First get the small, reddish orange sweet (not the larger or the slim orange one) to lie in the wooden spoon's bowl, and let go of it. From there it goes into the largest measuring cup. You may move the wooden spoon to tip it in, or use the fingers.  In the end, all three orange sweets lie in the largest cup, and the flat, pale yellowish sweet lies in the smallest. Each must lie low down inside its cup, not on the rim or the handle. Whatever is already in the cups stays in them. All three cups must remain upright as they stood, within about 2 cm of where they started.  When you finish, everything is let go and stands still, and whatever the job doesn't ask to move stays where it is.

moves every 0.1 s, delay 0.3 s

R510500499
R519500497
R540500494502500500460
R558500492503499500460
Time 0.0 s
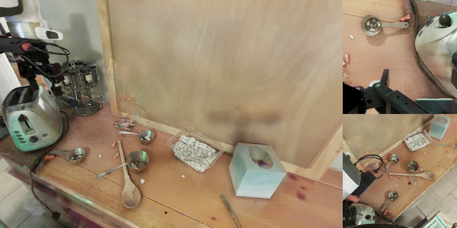C535 R393579383500599485403504522088e355491280

R575502491504499500460
R585504491505499499460
R586515493505499499463
R584526494505498499472
R572545496505498499482
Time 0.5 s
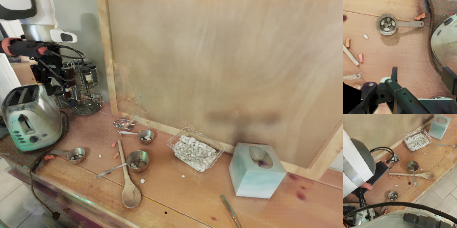C535 R408580379499599488403502524061e357490281

R562560498505498499491
R548573498504498499500
R537581498504498499500
R525575499504498499500
R517567500504498500500
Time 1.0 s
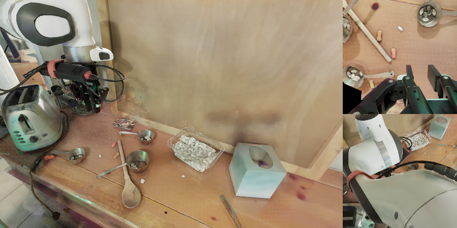C535 R435592376499600495403500524028e364490289

R510551501504499500500
R506538502504499500500
R504525502503499500500
R503517502503499500500
R503509502503499500500
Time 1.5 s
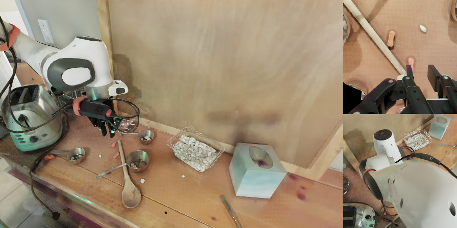C535 R443618374499600497403500523028e373491301

R503504501503499499500
R502501501
hold
hold
hold
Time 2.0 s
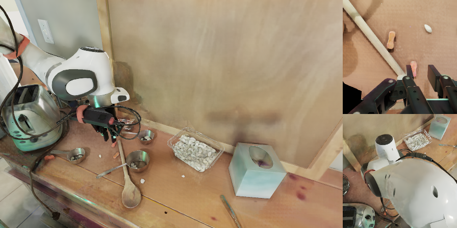C535 R444624375499600498403500523028e376492305

hold
hold
hold
R500498499
R499498499
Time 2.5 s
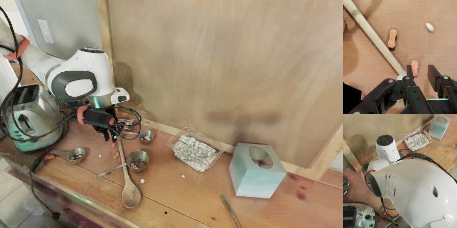C535 R444625375500600499402500522028e376492305

R499498499
R499498500
hold
hold
hold
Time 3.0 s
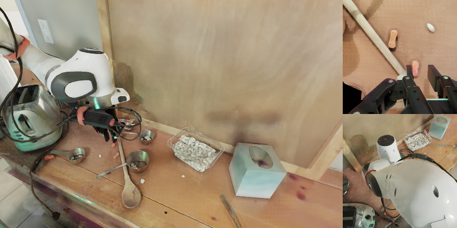C535 R444625375500600500402500522028e376492305

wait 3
R499503499
R499506499
R499507499
R499509500
R500510500
R501510501
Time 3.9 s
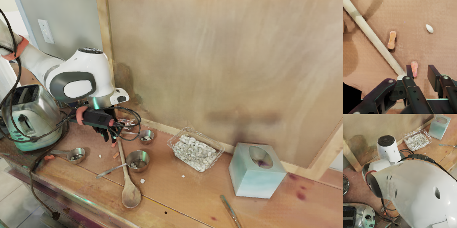C535 R444625375500600500402500522028e376492304

R501510501
R502511502
R503511502
R503511503
R504510503
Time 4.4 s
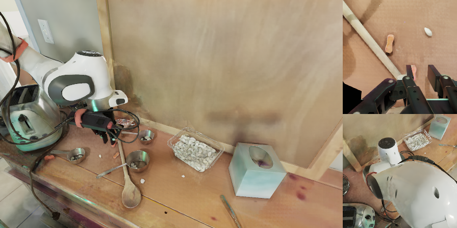C535 R443626374500600500403500522028e376492304

R504509503
R504508503
R504508503
R504508503
R504509503
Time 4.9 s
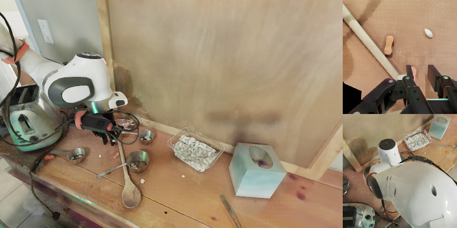C535 R443628374500600500403500522028e376492305

R503508503
R503507503
R503505503
R503503503
R503503503
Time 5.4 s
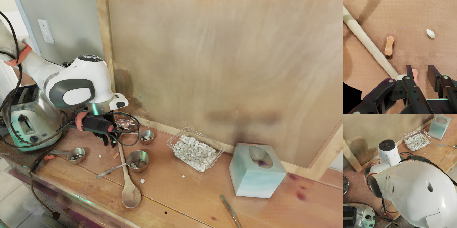C535 R443630374500600500402500522028e377492306

R502503503
R502504503
R502505503
R502505503
R502505503
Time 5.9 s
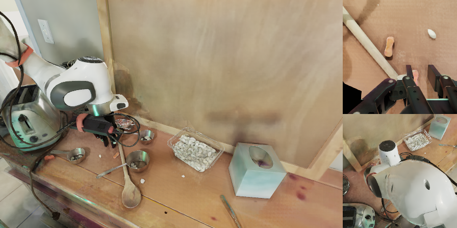C535 R443631374500600500402500522028e377493307

R502505503
R502504503
R502504503
R502504503
R502505503
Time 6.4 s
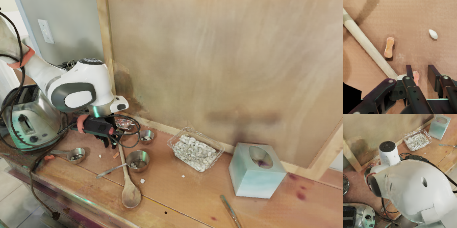C535 R443632374500600500402500522028e378493308

R502505503
R501505502
R501506502
R501507502
R501508502
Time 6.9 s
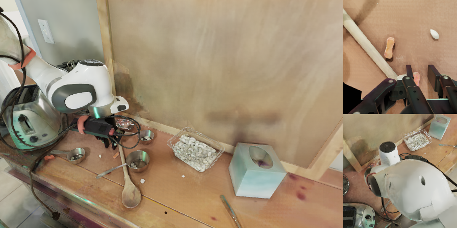C535 R443633374500600500402500522028e379493309

R501509502
R500500500
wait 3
R500500500500500500471
R500500500500500500471
R500500500500500500474
R500501500500500500484
R500501500500500500491
R500501500500500500491
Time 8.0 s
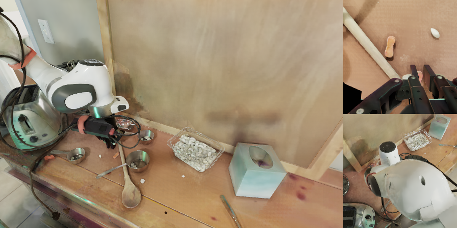C535 R444633374500600501402500522016e379493309

R500501500500500500491
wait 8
R500492500
R500483500
R501466497500505500491
R502450495500509500491
R508444483500515500491
R513444472499518500491
R522458452499524499491
R528471438498529499491
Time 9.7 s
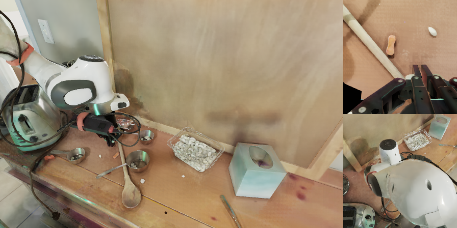C535 R444628374500600501403499526009e377492306

R532483428498533500491
R531490423498536500491
R531492423498537500491
R530492424498537500491
R528492428499534500491
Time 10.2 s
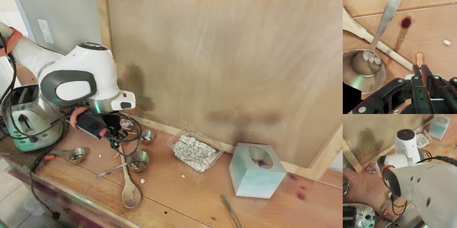C535 R455617357500600502416499554009e373490295

R527493431499532500491
R521501444499526500491
R518508456498521500491
R512515473498515499491
R509521485498511499491
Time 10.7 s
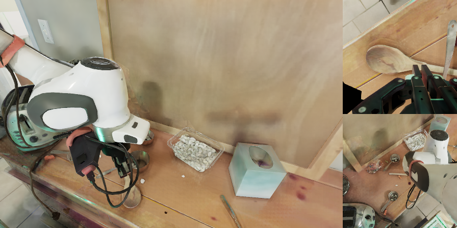C535 R467618329499600502446498584009e373490291

R506522494498507499491
R504520498499505499491
R503515500499504500491
R502511501500504500491
R502505501500503499491
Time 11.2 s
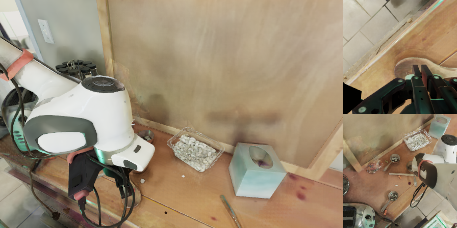C535 R471623319499600500458499591009e377491291

R503501502501503499491
R502498502
R502497502
R502497502
R502497502
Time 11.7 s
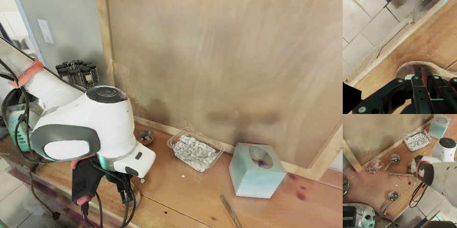C535 R471628319499600499459500591009e380492294

R501497502
R500497502
R500497502
R500498502
R500498501
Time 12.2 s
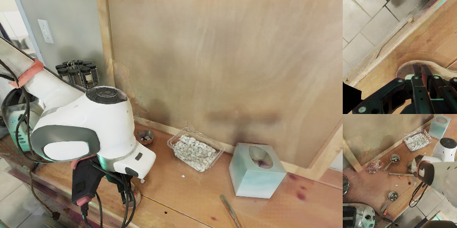C535 R472628319500600500460500592009e380492294

R500498501
R500498500
R500498500
hold
hold
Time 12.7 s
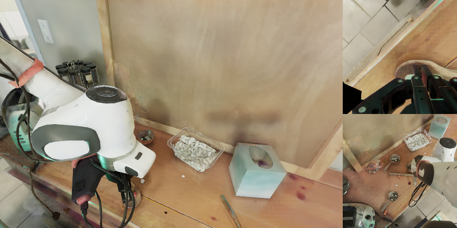C535 R472628319500600500461500592009e380492294

R499499500500500500521
R499500500499500500521
R499500499499500500520
R499500499499499500512
hold
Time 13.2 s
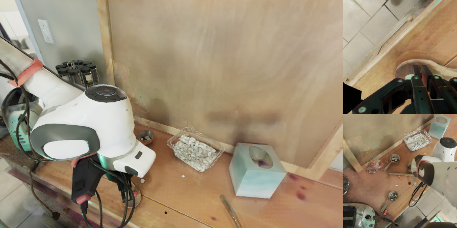C535 R472628319500600500461500592014e380492294

hold
hold
hold
hold
hold
hold
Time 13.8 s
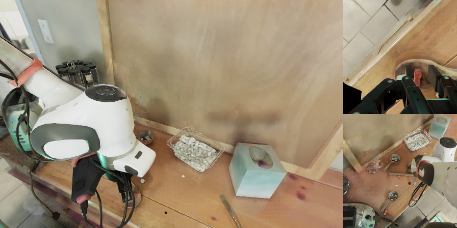C535 R472628320500600500461500592030e380492294

hold
R498493500
R499486500
R502479502
R507474504
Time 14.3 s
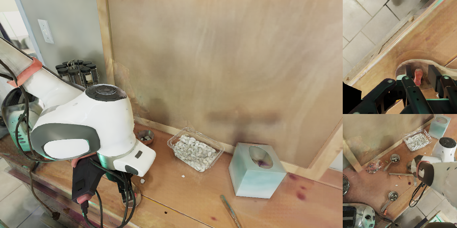C535 R472628319501600499460501592030e380492294

R510479506
R513485507
R510493505
R508498504
R506500503
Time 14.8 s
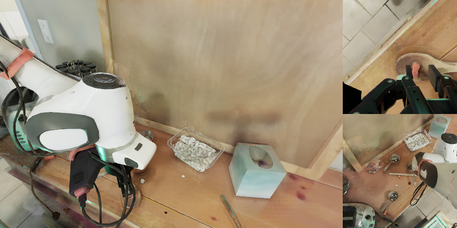C535 R473621320501600500460500592030e376491291

R505501503
R505501503
R505501503
R505502503
R505502502
R503503501
R502503501
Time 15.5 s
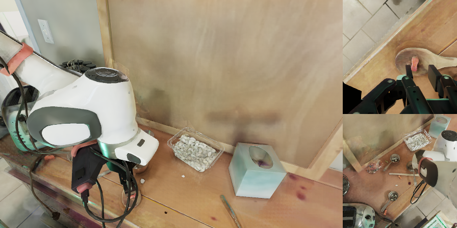C535 R474619321501600500460500592030e376491291

R501502501
hold
hold
R499499501
hold
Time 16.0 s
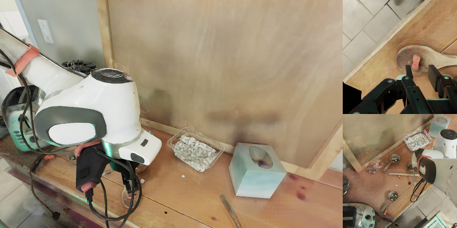C535 R475620321500600499460501592030e378491293

hold
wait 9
R499505500501502500500
R498510499501504500500
R498515498501505500500
R499518497500506500500
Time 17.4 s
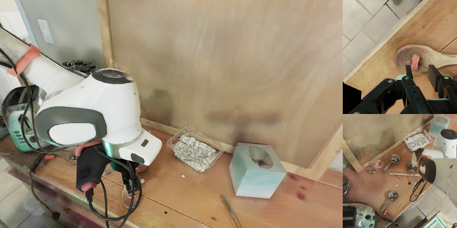C535 R475620321500600499461501592030e378491293

R501518496499506499500
R503518496499505499500
R504518496499504499500
R504518496499503499500
R504518496499503499500
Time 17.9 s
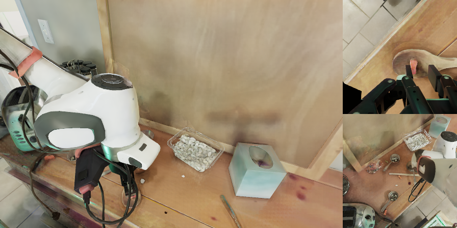C535 R474623321499600501464499593030e379492293

R504517496499503499500
R504514496
R504511496
R504509497
R504507497
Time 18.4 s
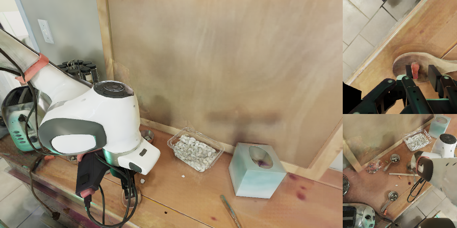C535 R474627321498600501466499594030e381492295

R503507497
R502505497
R501503498
hold
hold
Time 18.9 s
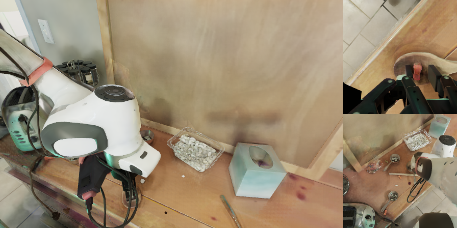C535 R474629321499600500467500594030e383493296

R500499500500500500470
R500499500500500500470
R500499500500500500473
R500499500500499500483
R500499500500499500491
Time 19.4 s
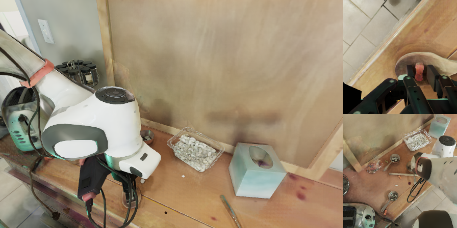C535 R475629321500600500468500595022e383493297

R500499500500499500491
R500499500500499500491
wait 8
R500490500
R500481500
R499466507500501500491
R498455513
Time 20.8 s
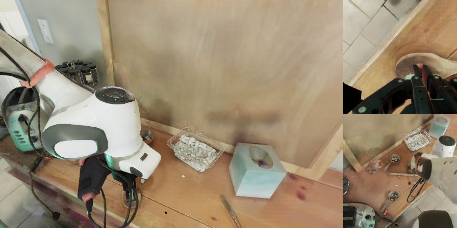C535 R475629321500600500467500595009e383493296

R497457532499503500491
R496465548499505500491
R494480564498506501491
R495493573498506501491
R497508566497506502491
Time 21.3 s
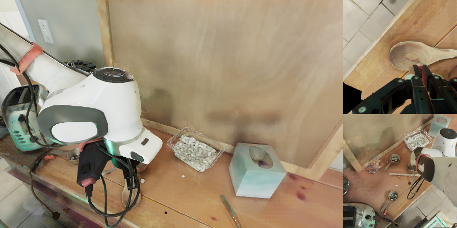C535 R476619326501600502467499594009e379491294

R500520556497506502491
R502529538498506503491
R505534525498506502491
R506531514499505501491
R506527509499505501491
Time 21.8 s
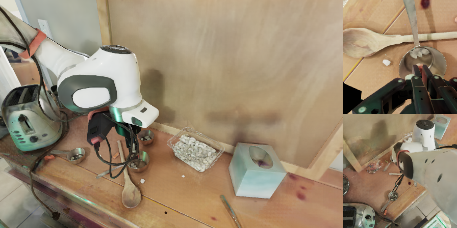C535 R473616349502600501469499595009e379492299

R505521508500504501491
R504517508500504501491
R504512508500503500491
R503508508
R503505508
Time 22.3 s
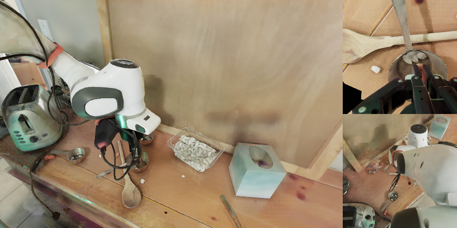C535 R473625352500600500472500596009e385494306

R502504507
R502504507
R502504507
R502504506
R502504504
R501503502
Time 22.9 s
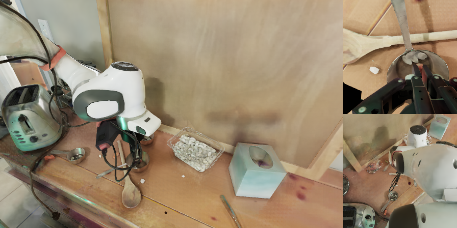C535 R474627352500600500472501596009e386495307

hold
hold
hold
R500498499
hold
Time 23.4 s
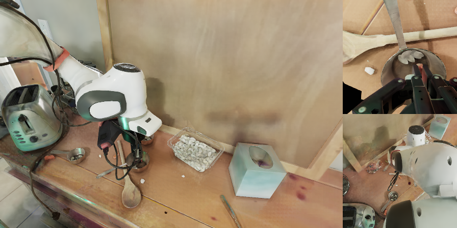C535 R474628354500600499474501597009e387496308

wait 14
R498501499500500501514
R498501499500500501510
R498501499500500501509
R498501499
R498501499
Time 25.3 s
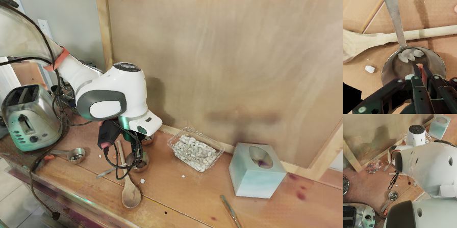C535 R475628354501600500474500597009e387496308

hold
hold
hold
hold
hold
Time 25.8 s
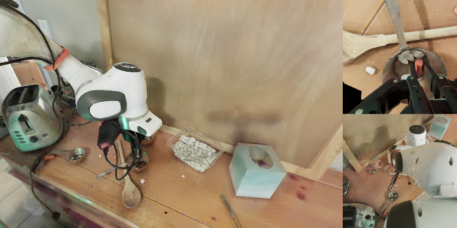C535 R474628353500600500475500597019e387496308

hold
R500492500
R500484500500499500500
R494471502500492500500
R490461504500486499500
R476462509500476499511
R464468511499469498511
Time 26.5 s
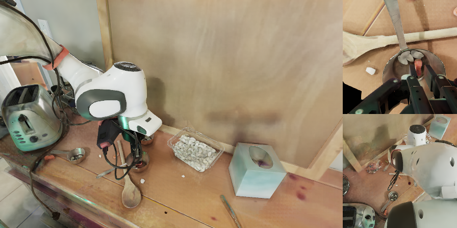C535 R474626353499600500473500596019e386495307

R450482513499464498508
R442495514499461498500
R448508510499465498500
R459517507499471497500
R477521503499480497500
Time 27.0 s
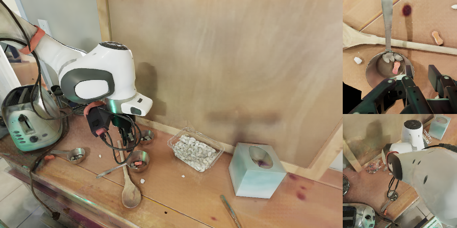C535 R463616359498600501444498583030e378492300

R491522501500487496500
R500518500500492496500
R505516501500495496500
R507512502499497497500
R508509503499498497500
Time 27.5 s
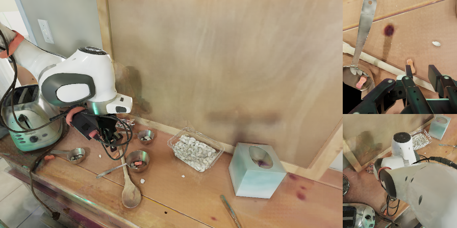C535 R448621361497600500422497563030e373491297

R509506503499499497500
R509505504500499497500
R509504504500499497500
R509504504500499497500
R508504503499499497500
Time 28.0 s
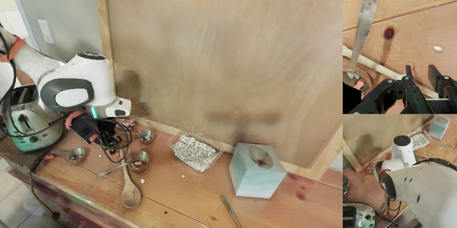C535 R448623361497600500421497561030e374491298

R506504501
R505502501
R503500501
R502498501
R502498501
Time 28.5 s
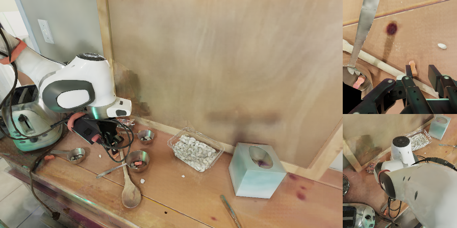C535 R449625361499600500419499559030e375491299

hold
hold
hold
hold
hold
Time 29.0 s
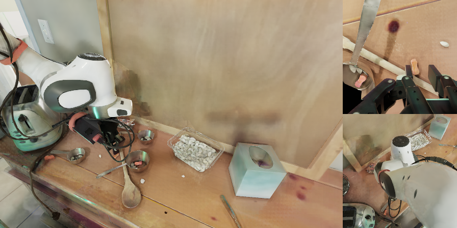C535 R450625362500600500420500559030e375491300

R499503499
R499506498
R499508498
R500510498
R501511499
R501511499
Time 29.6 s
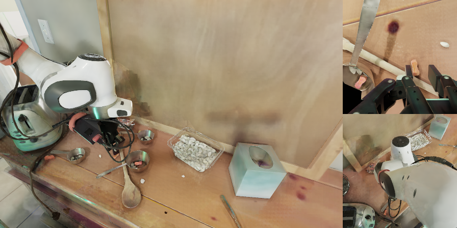C535 R450625361500600500420500560030e375491300

R501510500
R500509500
R500507500
R500506500
R499504500
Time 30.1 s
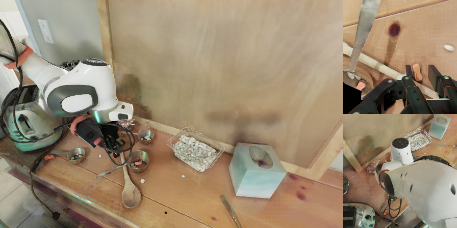C535 R450629361500600498420501560030e377492302

R499504501
R499503501
R499503501
R499503501
R499503501
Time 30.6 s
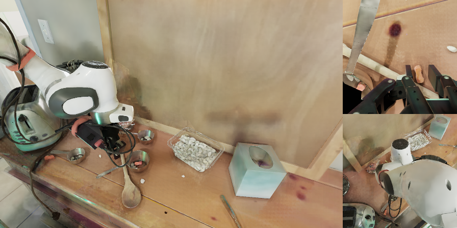C535 R450630361500600498420501560030e378492303

R499504501
R498504501
R498504501
R498504501
R498504501
R498504501
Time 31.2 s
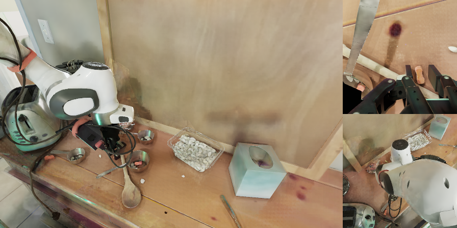C535 R451631361500600498420501560030e378492304

R498505501
R498505501
R498505501
R497505501
R497505501
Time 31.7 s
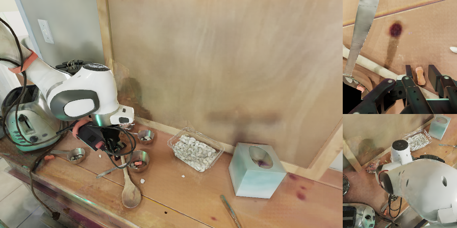C535 R451632361500600498420501560030e379493304

R497505501
R500500500500500500500
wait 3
R499500500501500500500
R499499500503499500500
R498499500
R497499501
R496500501
R496500501
R496500501
R496500501
R496500501
R496500500
R496499499
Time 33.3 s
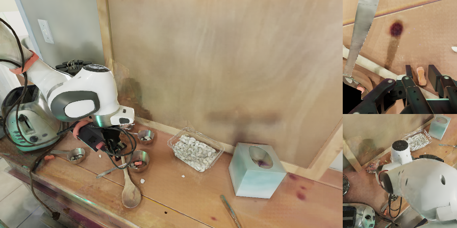C535 R451633361500600498420502560030e379493305

R496499499
R496499498
R497499498500500501470
R498499498500500501470
R499499499499500501473
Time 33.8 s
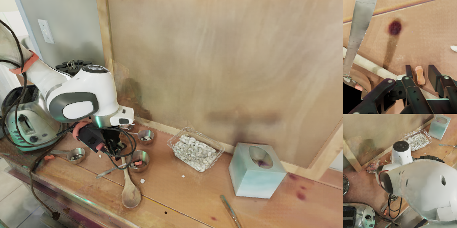C535 R451633361501600500420500559030e379493305

R500500499499500501483
R500500499499500500491
R500500499499500500491
R500500499499500500491
hold
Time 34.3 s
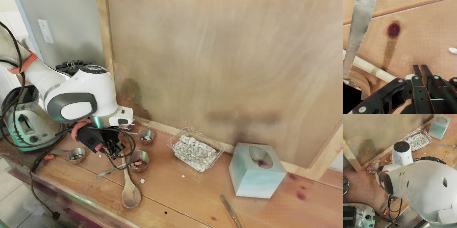C535 R450633361500600501420500559009e379492304

hold
hold
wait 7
R501491500500502500491
R501482500
R505465500500508500491
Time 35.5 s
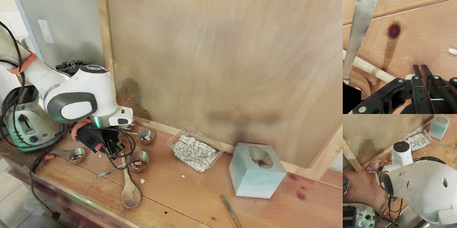C535 R450633361500600500419500559009e379492304

R509450501501514499491
R523448496502521498491
R534453491502525498491
R549470483502530498491
R561485478501534499491
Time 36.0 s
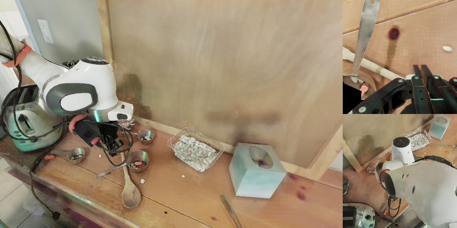C535 R450625360498600498424500566009e376491300

R559504480501531499491
R554518486500526500491
R539529496500519500491
R529533505501514500491
R521531510502509499491
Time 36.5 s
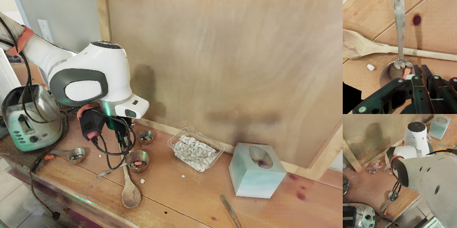C535 R466615350500600499453501588008e376491297

R516526511503506498491
R514520510503504498491
R513515510503503498491
R512510509503502498491
R512506509504502498491
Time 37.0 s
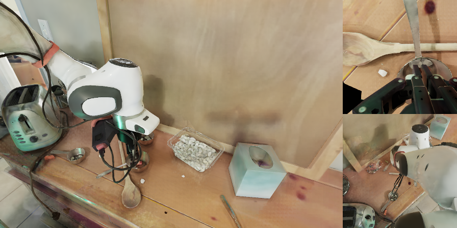C535 R471625348498600497466502594008e384494304

R512504509504502498491
R512503509504501497491
R512503509503501497491
R512503509503501497491
R509504507503501498514
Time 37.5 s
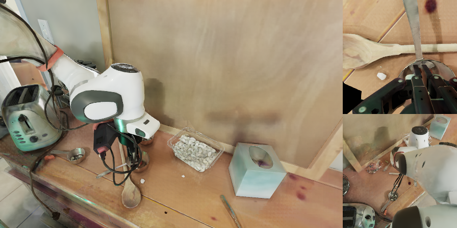C535 R472627348498600497467502594008e385494305

R506504505502500499510
R504502503501499500509
R502501501
hold
hold
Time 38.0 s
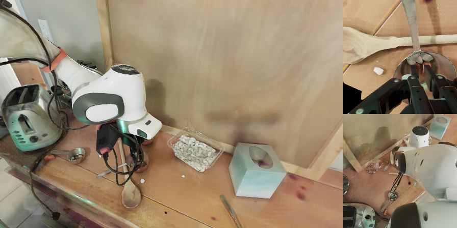C535 R474628350500600500469500595018e386495306

R498499500
R498499500
R498499500
R498499499
R498499499
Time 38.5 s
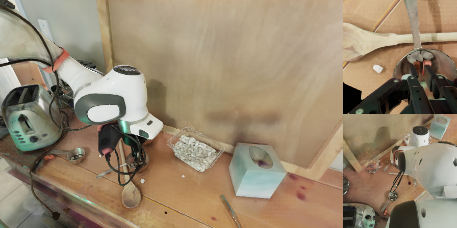C535 R475628350500600500468500595017e387495307

R498499499
R498499499
R498499499
R498499499
R498499499
R498499499
R498499499
R498499499
R498499499
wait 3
R499490500
R499481500500498499500
R498469508501490498500
R498460516502483496500
R496465532503472494507
R495473545503464492507
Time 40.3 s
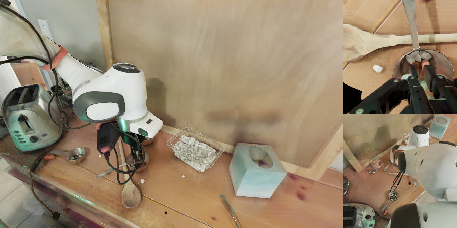C535 R474626351500600501466499594017e386495306

R494486554503458490505
R495496558504455489500
R497501560505454489500
R499504559506454489500
R500507561506454489500
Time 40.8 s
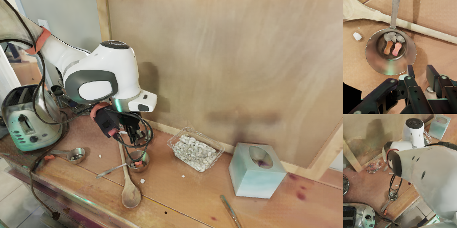C535 R471614364505600507433498574025e380492302

R501508565506454489500
R502514564506460490500
R504519561505465491500
R507525546503475493500
R510529533502483495500
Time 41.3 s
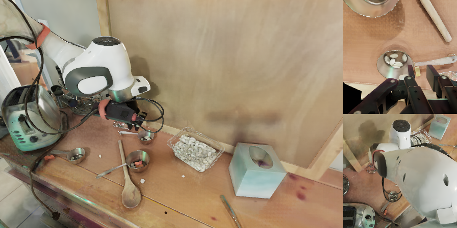C535 R467613384508598520403503525025e380493307

R511528521501491496500
R512524514501496497500
R512517511501498498500
R511511510
R510507510
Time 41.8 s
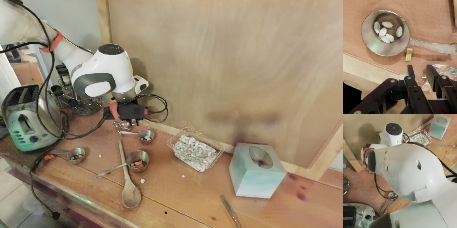C535 R465620396507596525400508497025e384496314

R510506509
R509506509
R508506508
R506506506
R503503503
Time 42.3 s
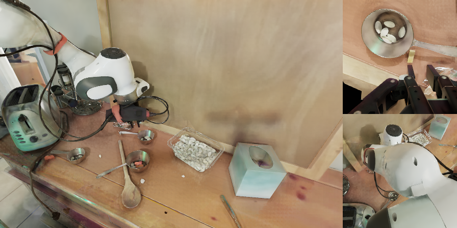C535 R466622397508596526400509496025e386497316

R501501501
hold
R499498499
R499498499
R498498499
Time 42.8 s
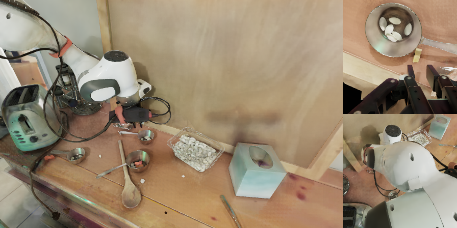C535 R468624399508596526401510496025e388499318

R498498499
R498498499
R498498499
R498498499
R498498499
R498498499
R498498499
R498499498
R498500498
R498501498
R498501498
R498501498
R498501498
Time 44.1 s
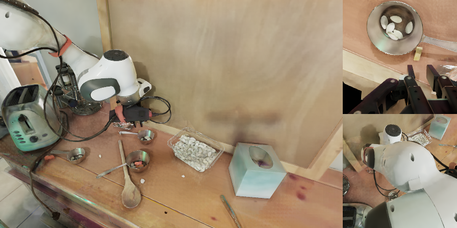C535 R468623399509596526401510496025e388498317

R499500498
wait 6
R500503501
R500506501
R501507502
R501510503
R502512505500499500500
R503512506
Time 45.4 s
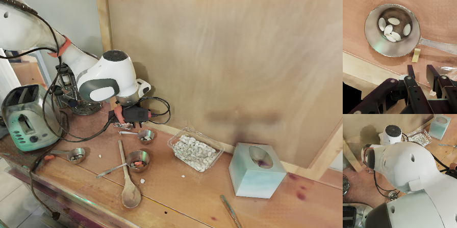C535 R468623399508596526401510496025e388498317

R504514507
R504515508
R505515508501499500500
R507514510
R509513512
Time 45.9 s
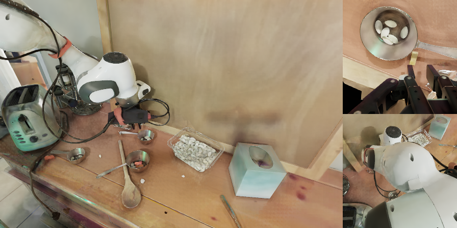C535 R467625398507596526401509495025e388499318

R510511511
R510510511
R510509510
R511509510
R511509510
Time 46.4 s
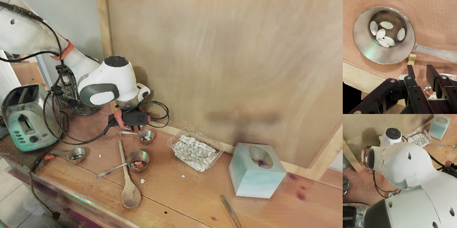C535 R466628399506596526400508494025e389499319

R511509510
R510508510
R510508510
R510508510
R510508510
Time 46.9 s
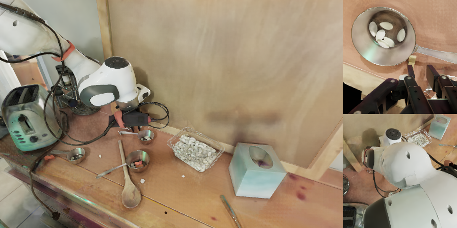C535 R466629399506596526400508494025e390500319

R509509508
R507508506
R504506503
R502503502
R501502501
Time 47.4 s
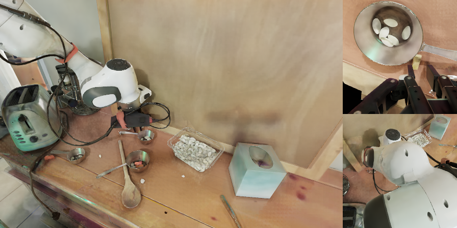C535 R468631400507596527401509494025e391501321

R500502501
R500503500
R500504500
R499505500
R499506500
R499507499
R500500500
hold
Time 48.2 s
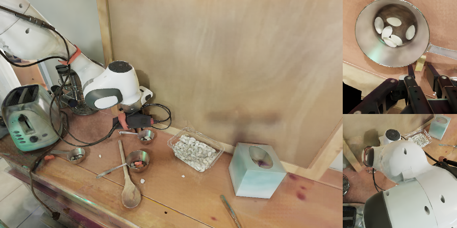C535 R469632401507596527401509495025e392502322

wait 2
R500500498
R500500496
R500500496
R500500496
R499500497500500500475
R499500497500500500475
R499500497500500500478
R498500498500500500488
R498500498500500500491
R497500499500500500491
R497500499500500500491
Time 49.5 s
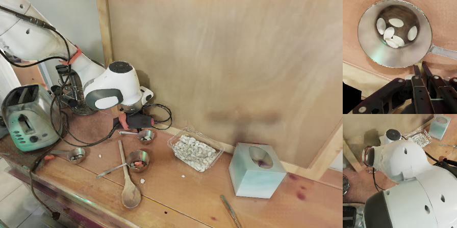C535 R469632401508596527401509495008e393502322

R497500499
R497500499
R497500499
R497500499
R498500499
R497500499
R498500499
R498500499
R498500499
R498500499
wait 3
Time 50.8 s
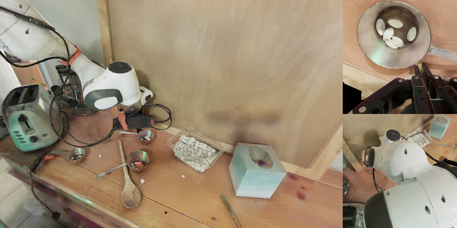C535 R469632401508596527401510495008e392502322

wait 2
R500490500
R500481500
R499462499
R499444498
R490440488
R480444479
R463461463497503500491
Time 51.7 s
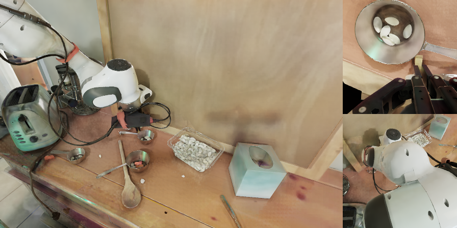C535 R468628401506596528401508494008e390500320

R449476452495504500491
R439487443492506501491
R434491440490508502491
R433490438489510502491
R434488439488511502491
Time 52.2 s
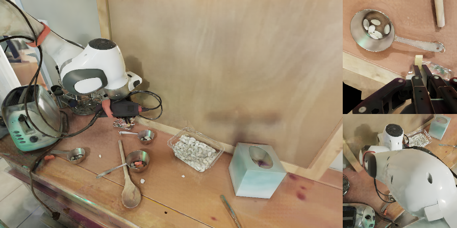C535 R456615393505597526400507494008e378493307

R436488442488512502491
R439489444488512501491
R452499453490510499491
R465509461492509498491
R482516473494507497491
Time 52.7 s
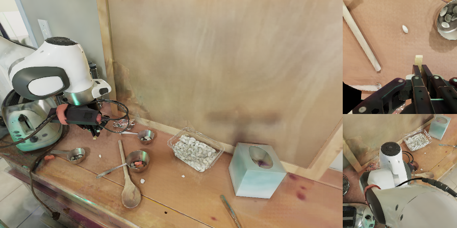C535 R429616371499599510400499503008e362490290

R494521484495506498491
R505518495497504497491
R511516502499503496491
R514513506500503496491
R515511507500503496491
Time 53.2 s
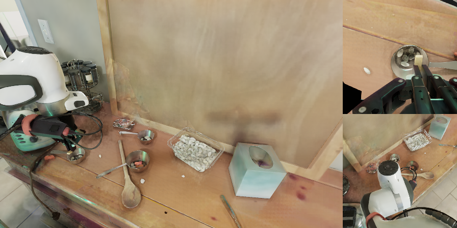C535 R414622358496600501401496509009e352491281

R515506508500503496491
R515502508500502496491
R514501508499502496491
R514501508499502496491
R514501508499502496491
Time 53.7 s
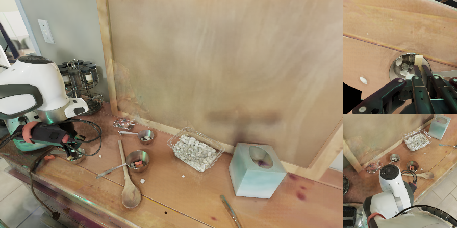C535 R413627357497600501401497510009e354490284

R514501508500502497491
R512501507500502498514
R510501506499501499510
R507501504499501499509
R503499503
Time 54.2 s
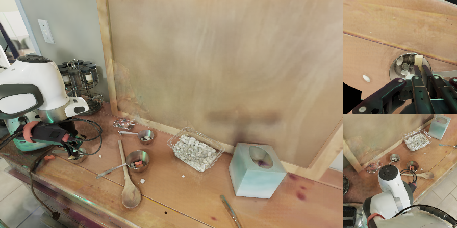C535 R415627358499600501401499511009e355490285

R501497503
R500495501
R499495500
R498496499
R498496498
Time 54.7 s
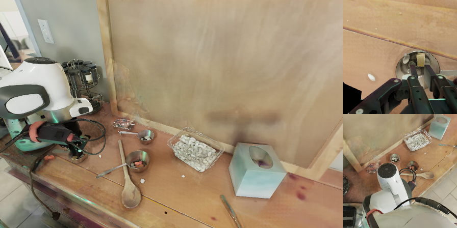C535 R417628359500600499401500512017e358490288

R498496498
R498497498
R498498497
R497499496
R497500496
R497501497
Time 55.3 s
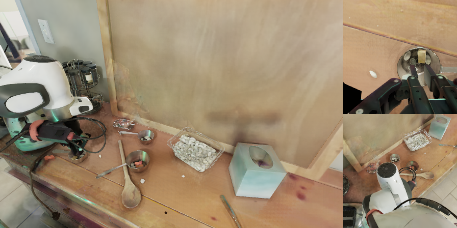C535 R418627360501600500401501512017e357490288

R498501498
R499501499
hold
hold
hold
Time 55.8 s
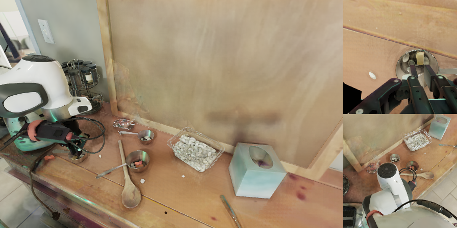C535 R417627359500600500401500512017e356490286

R499491501
R498482501
R487474500500498503526
R477469500499497505526
R457475500499495508523
R440483501499494510514
R437496501500495509505
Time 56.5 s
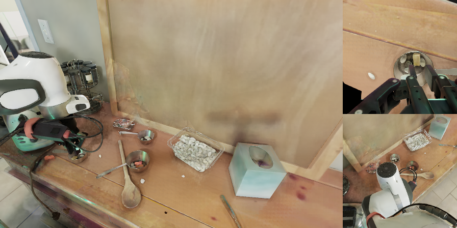C535 R415623357499600498401500512025e354490283

R440507500501496507500
R457516499501498504500
R472520499502500503500
R486519502
R493517506503501501500
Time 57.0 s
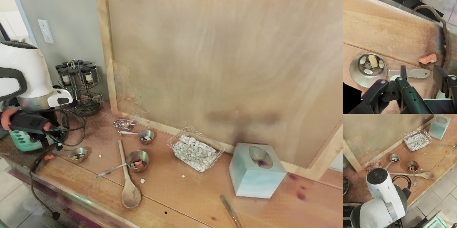C535 R397620357491599495401491506044e348493274

R496512508
R497508509
R497506510
R497505510
R497505510
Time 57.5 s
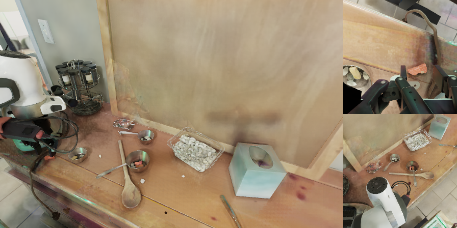C535 R392625355491599494401491505044e347493273

R497505510
R497505508
R498503505
R500501503
R501499502
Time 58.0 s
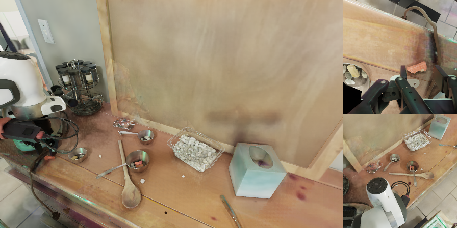C535 R392626356490599496401490506044e348493274

R501498502
R501497502
R501498501
hold
hold
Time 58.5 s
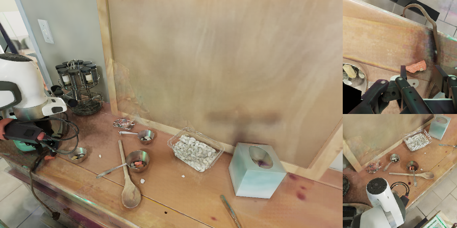C535 R391627357490599496401490506044e349492275

hold
hold
R500502499
R500505498
R501507498
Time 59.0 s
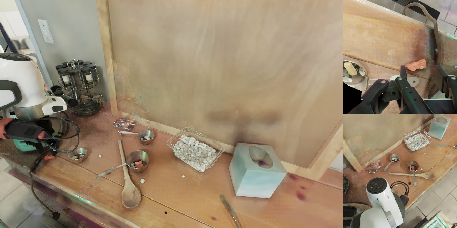C535 R392626357490599497401490505044e349492275

R501509499
R501509499
R500509499
R500508499
R501508499
R501507499
R500506499
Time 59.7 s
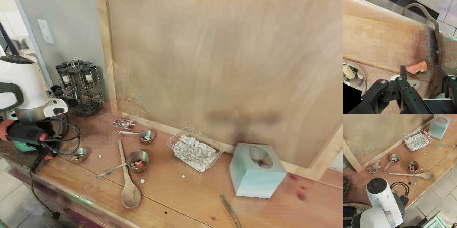C535 R391628357489599496401489505044e351491277

R500505498
R500505498
R500505498
R500505498
R500505498
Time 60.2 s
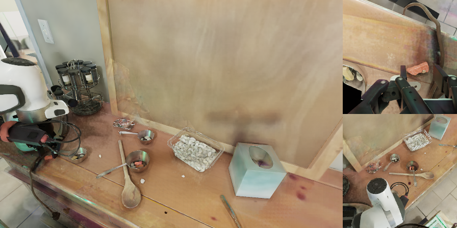C535 R391630357489599495401489505044e352491279

R500505498
R500506498
R500506498
R499506498
R499506498
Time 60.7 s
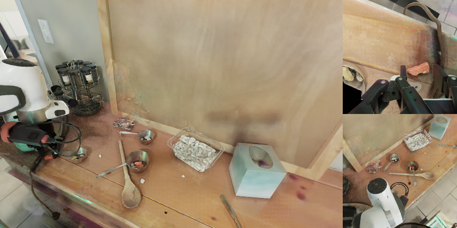C535 R392630357489599496401489505044e352491280

R499506498
R499506498
R499506498
R499506498
R499506498
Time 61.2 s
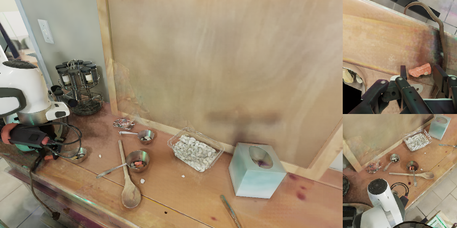C535 R392631357489599496401489506044e353491281

R499506498
R499506498
R499507498
R500500500
hold
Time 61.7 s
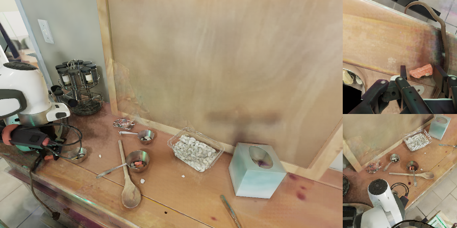C535 R392632357489599496401489506044e353491282

hold
hold
R500500500500500500460
R500500500500500500460
R500500499500500500460
R499501499500500500469
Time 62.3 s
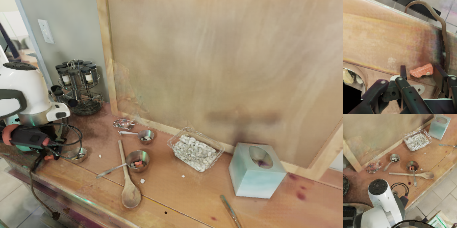C535 R392632357489599496401489506042e353491282

R499501499500500500469
R499501499500500500469
hold
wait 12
R500491499
R500482499
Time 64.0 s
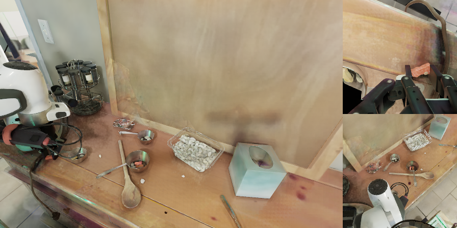C535 R392632358489599497401489505031e353491282

R501464498
R504445499
R518439500
R531439499
R553455495
R570470491500499497490
R583483489499497497490
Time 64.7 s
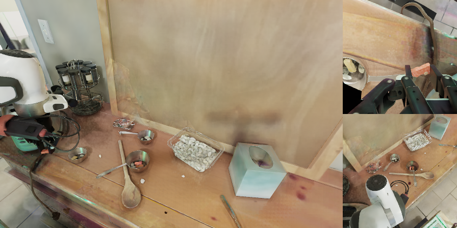C535 R392622358487599497401488505031e349492274

R590490489498495497490
R594494492498494496490
R598497495498493495490
R600498495499493495490
R600499495499493495490
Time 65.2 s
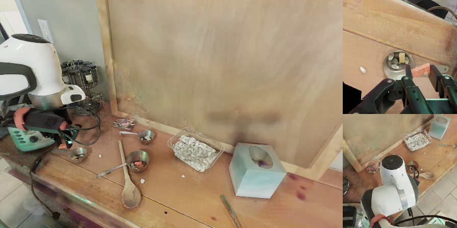C535 R415613354491600500400491503031e350492274

R601498494499494495490
R601498494498494495490
R594501495498495495490
R587503496497495496490
R569512497497497498490
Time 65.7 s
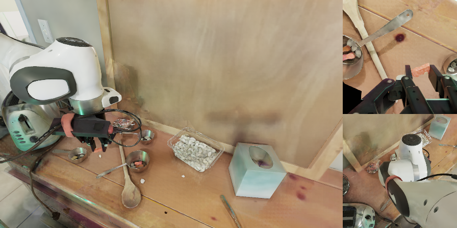C535 R446613352496600502400496496031e365490287

R555519499498498499490
R538523501
R527523502
R520519503
R516514503
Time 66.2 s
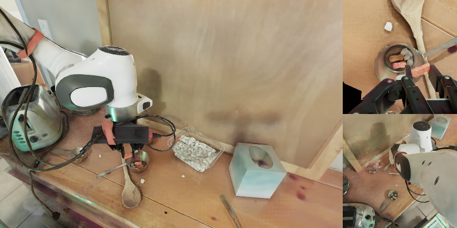C535 R469618349499600500400499492031e379492299

R514510502
R512507502
R512502502
R511499502
R511496502
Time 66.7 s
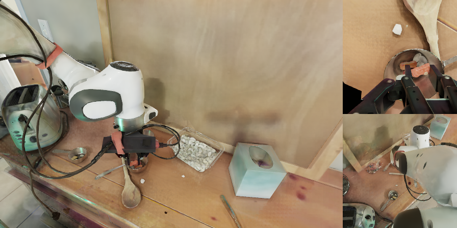C535 R472626349499600499400499491031e385494305

R511495502
R511495502
R511495502
R509496501
R506497501
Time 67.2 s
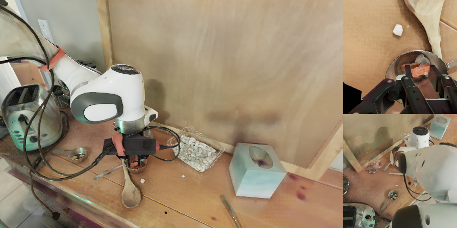C535 R472627349499600499400499491031e386495305

R502499502
R499500502
R498500501
R498500500
R498499499
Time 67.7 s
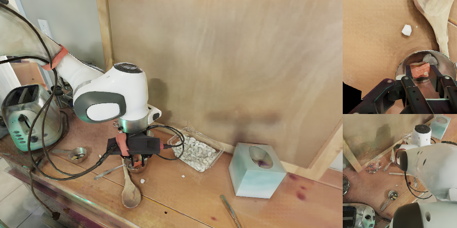C535 R476626349500600500400500492031e386495306

R498499499
R498499499
hold
hold
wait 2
R499499498
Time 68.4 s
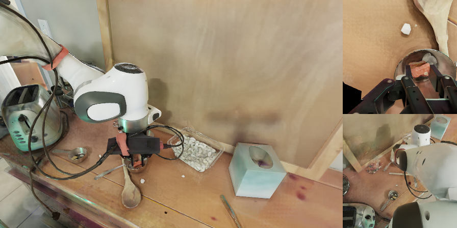C535 R475626350500600500400500491031e387495306

R499500497
R499500496
R498501495
R498501496
R497501497
R497501497500499500514
R497501498500499500507
R497501498500499500507
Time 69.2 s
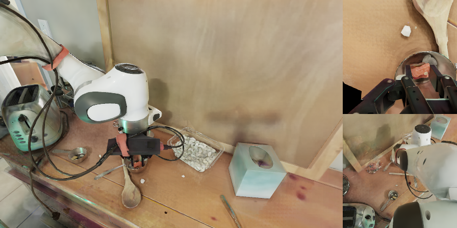C535 R475626349499600500400499492031e387495306

R497501498
R497501498
R497500498
R498500498
R499499498
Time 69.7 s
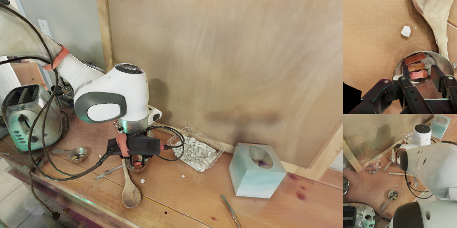C535 R475627349499600500400499491037e387495306

hold
hold
R500491499
R500484499
R500470499
R499458498
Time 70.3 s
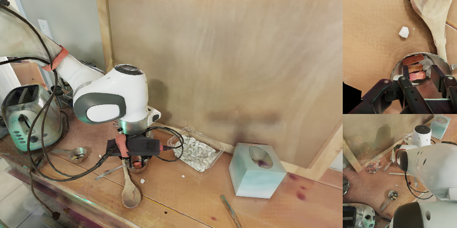C535 R475627348499600500400499491037e387495306

R496447495
R493440493
R486446488
R480454485498502499500
R479468485498503499540
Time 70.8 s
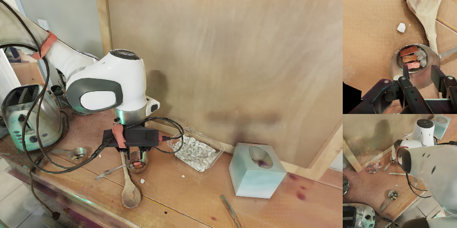C535 R473616349499600502401499490037e381492300

R479479486497503499540
R485490489497503499540
R492496493497503499538
R497499496497503499529
R500500498497503499521
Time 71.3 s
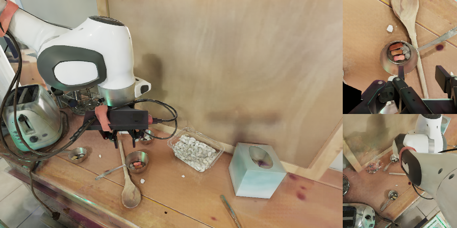C535 R467601345499600502401499489054e370490291

R501500498497503499512
R501500498497503499500
R501500499498502499500
hold
hold
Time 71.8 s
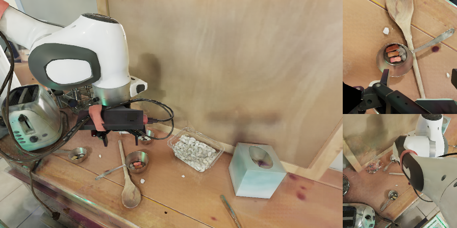C535 R466600344499600502401500490088e368490289

hold
hold
hold
hold
R491502503500500500460
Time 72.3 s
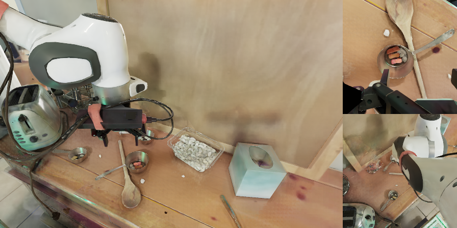C535 R466600344500600500400500492088e368490289

R481504505500500500460
R464508508500501500460
R450510511500501500460
R437512513501502499460
R429513514501503498460
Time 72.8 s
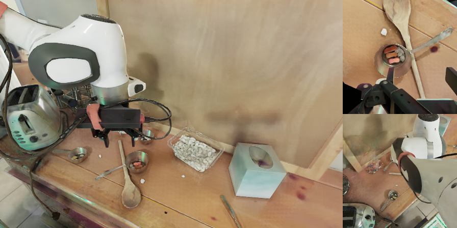C535 R463601345499600500400499492070e367490288

R426515515502504498460
R425515515503504497462
R429519514503504497471
R433523514504503497481
R449529511504503498490
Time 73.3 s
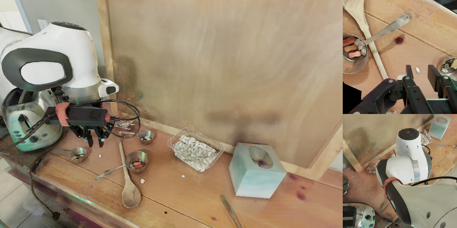C535 R440607351497600497400497495024e358490282

R463533509505503499500
R480531507504503500500
R490528506504502501500
R497522507504502501500
R499518508503502501500
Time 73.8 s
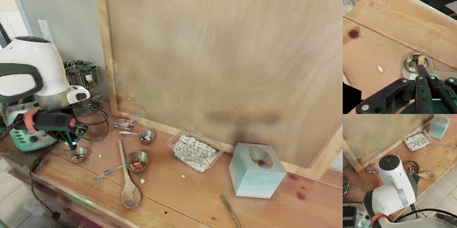C535 R420615354501600496400500496000e351492277

R500513508503502501500
R501508508503502501500
R501505508503501501500
R501504507503501501500
R501503507503501501500
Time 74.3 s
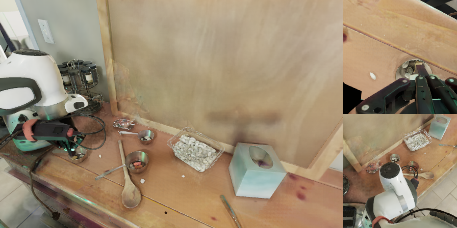C535 R417622354501600498400501497000e353491279

R501503507503501501500
R500503506
R500503504
R500502502
hold
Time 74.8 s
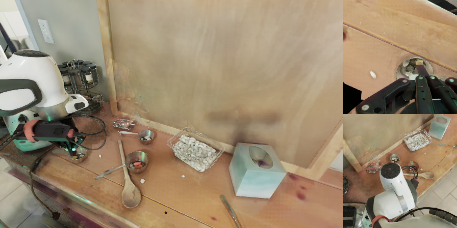C535 R417623355501600499400501499000e353491280

hold
hold
hold
hold
hold
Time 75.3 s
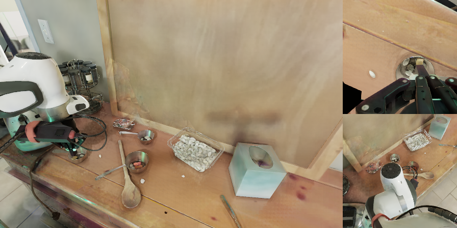C535 R417624355500600500400500499000e354491281

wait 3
R500501500
R500504500
R500505500
R500507500
R499509499
R499509499
R499509499
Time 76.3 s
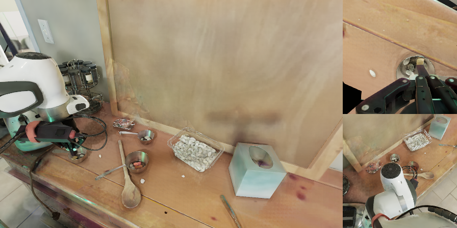C535 R417624356500600501400500498000e354491281

R499509499
R498509499
R498509499
R498509500
R498508500
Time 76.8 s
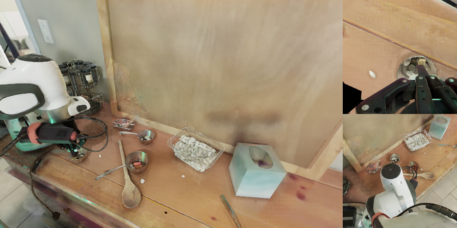C535 R417626356500600501400500498000e356490282

R498508500
R498508500
R498508500
R497508501
R497507500
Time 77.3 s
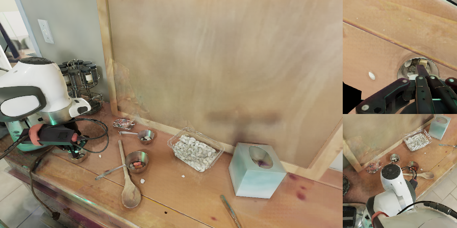C535 R418627356500600501400500498000e357490284

R497506500
R497505500
R497504500
R497504500
R498504500
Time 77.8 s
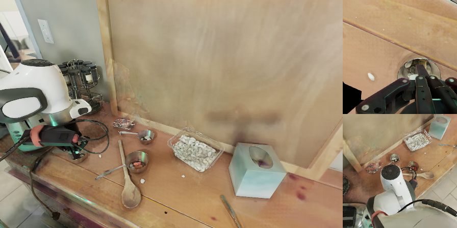C535 R418628357500600500400500498000e358490285

R498504500
R498503499
R498502499
R499501499
hold
hold
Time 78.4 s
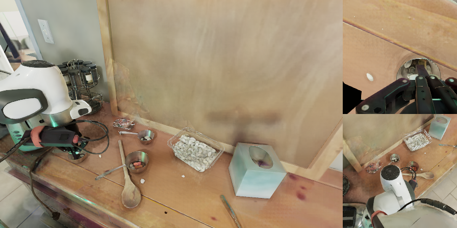C535 R417629357500600500400500498000e358490285

hold
R499491499
R499481500
R500460500
R501439500
R511427501500501500540
R519423499500501499540
R523437496500501499540
R525452493500501500540
R520470491499500500540
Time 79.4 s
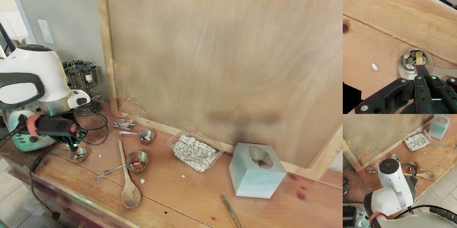C535 R418617357500600500400500498007e353491279

R515482491498499500540
R511488491498498500540
R509490491498498500540
R509491491498498500532
R509491492498498500524
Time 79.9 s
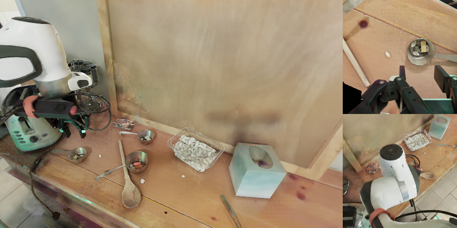C535 R423605358500600502400500500051e349492274

R509491493498498499514
R506493495499499499506
R503496497
R500499498
hold
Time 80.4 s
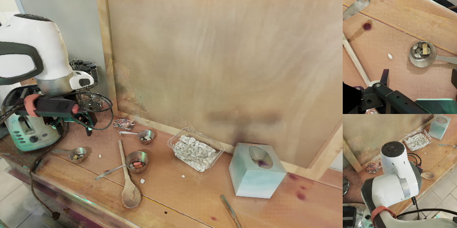C535 R424603357500600500400500499088e349492274

hold
hold
hold
hold
hold
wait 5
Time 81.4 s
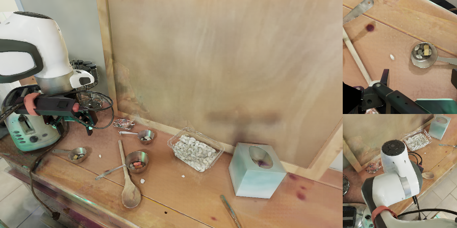C535 R425602356500600500400500498088e349493273

hold
hold
hold
hold
hold
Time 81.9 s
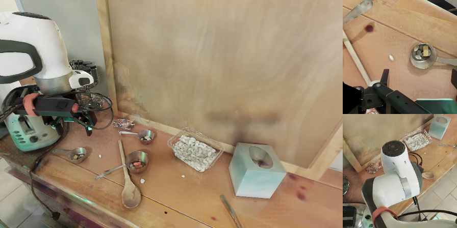C535 R425602356500600500400500498088e349493273

done
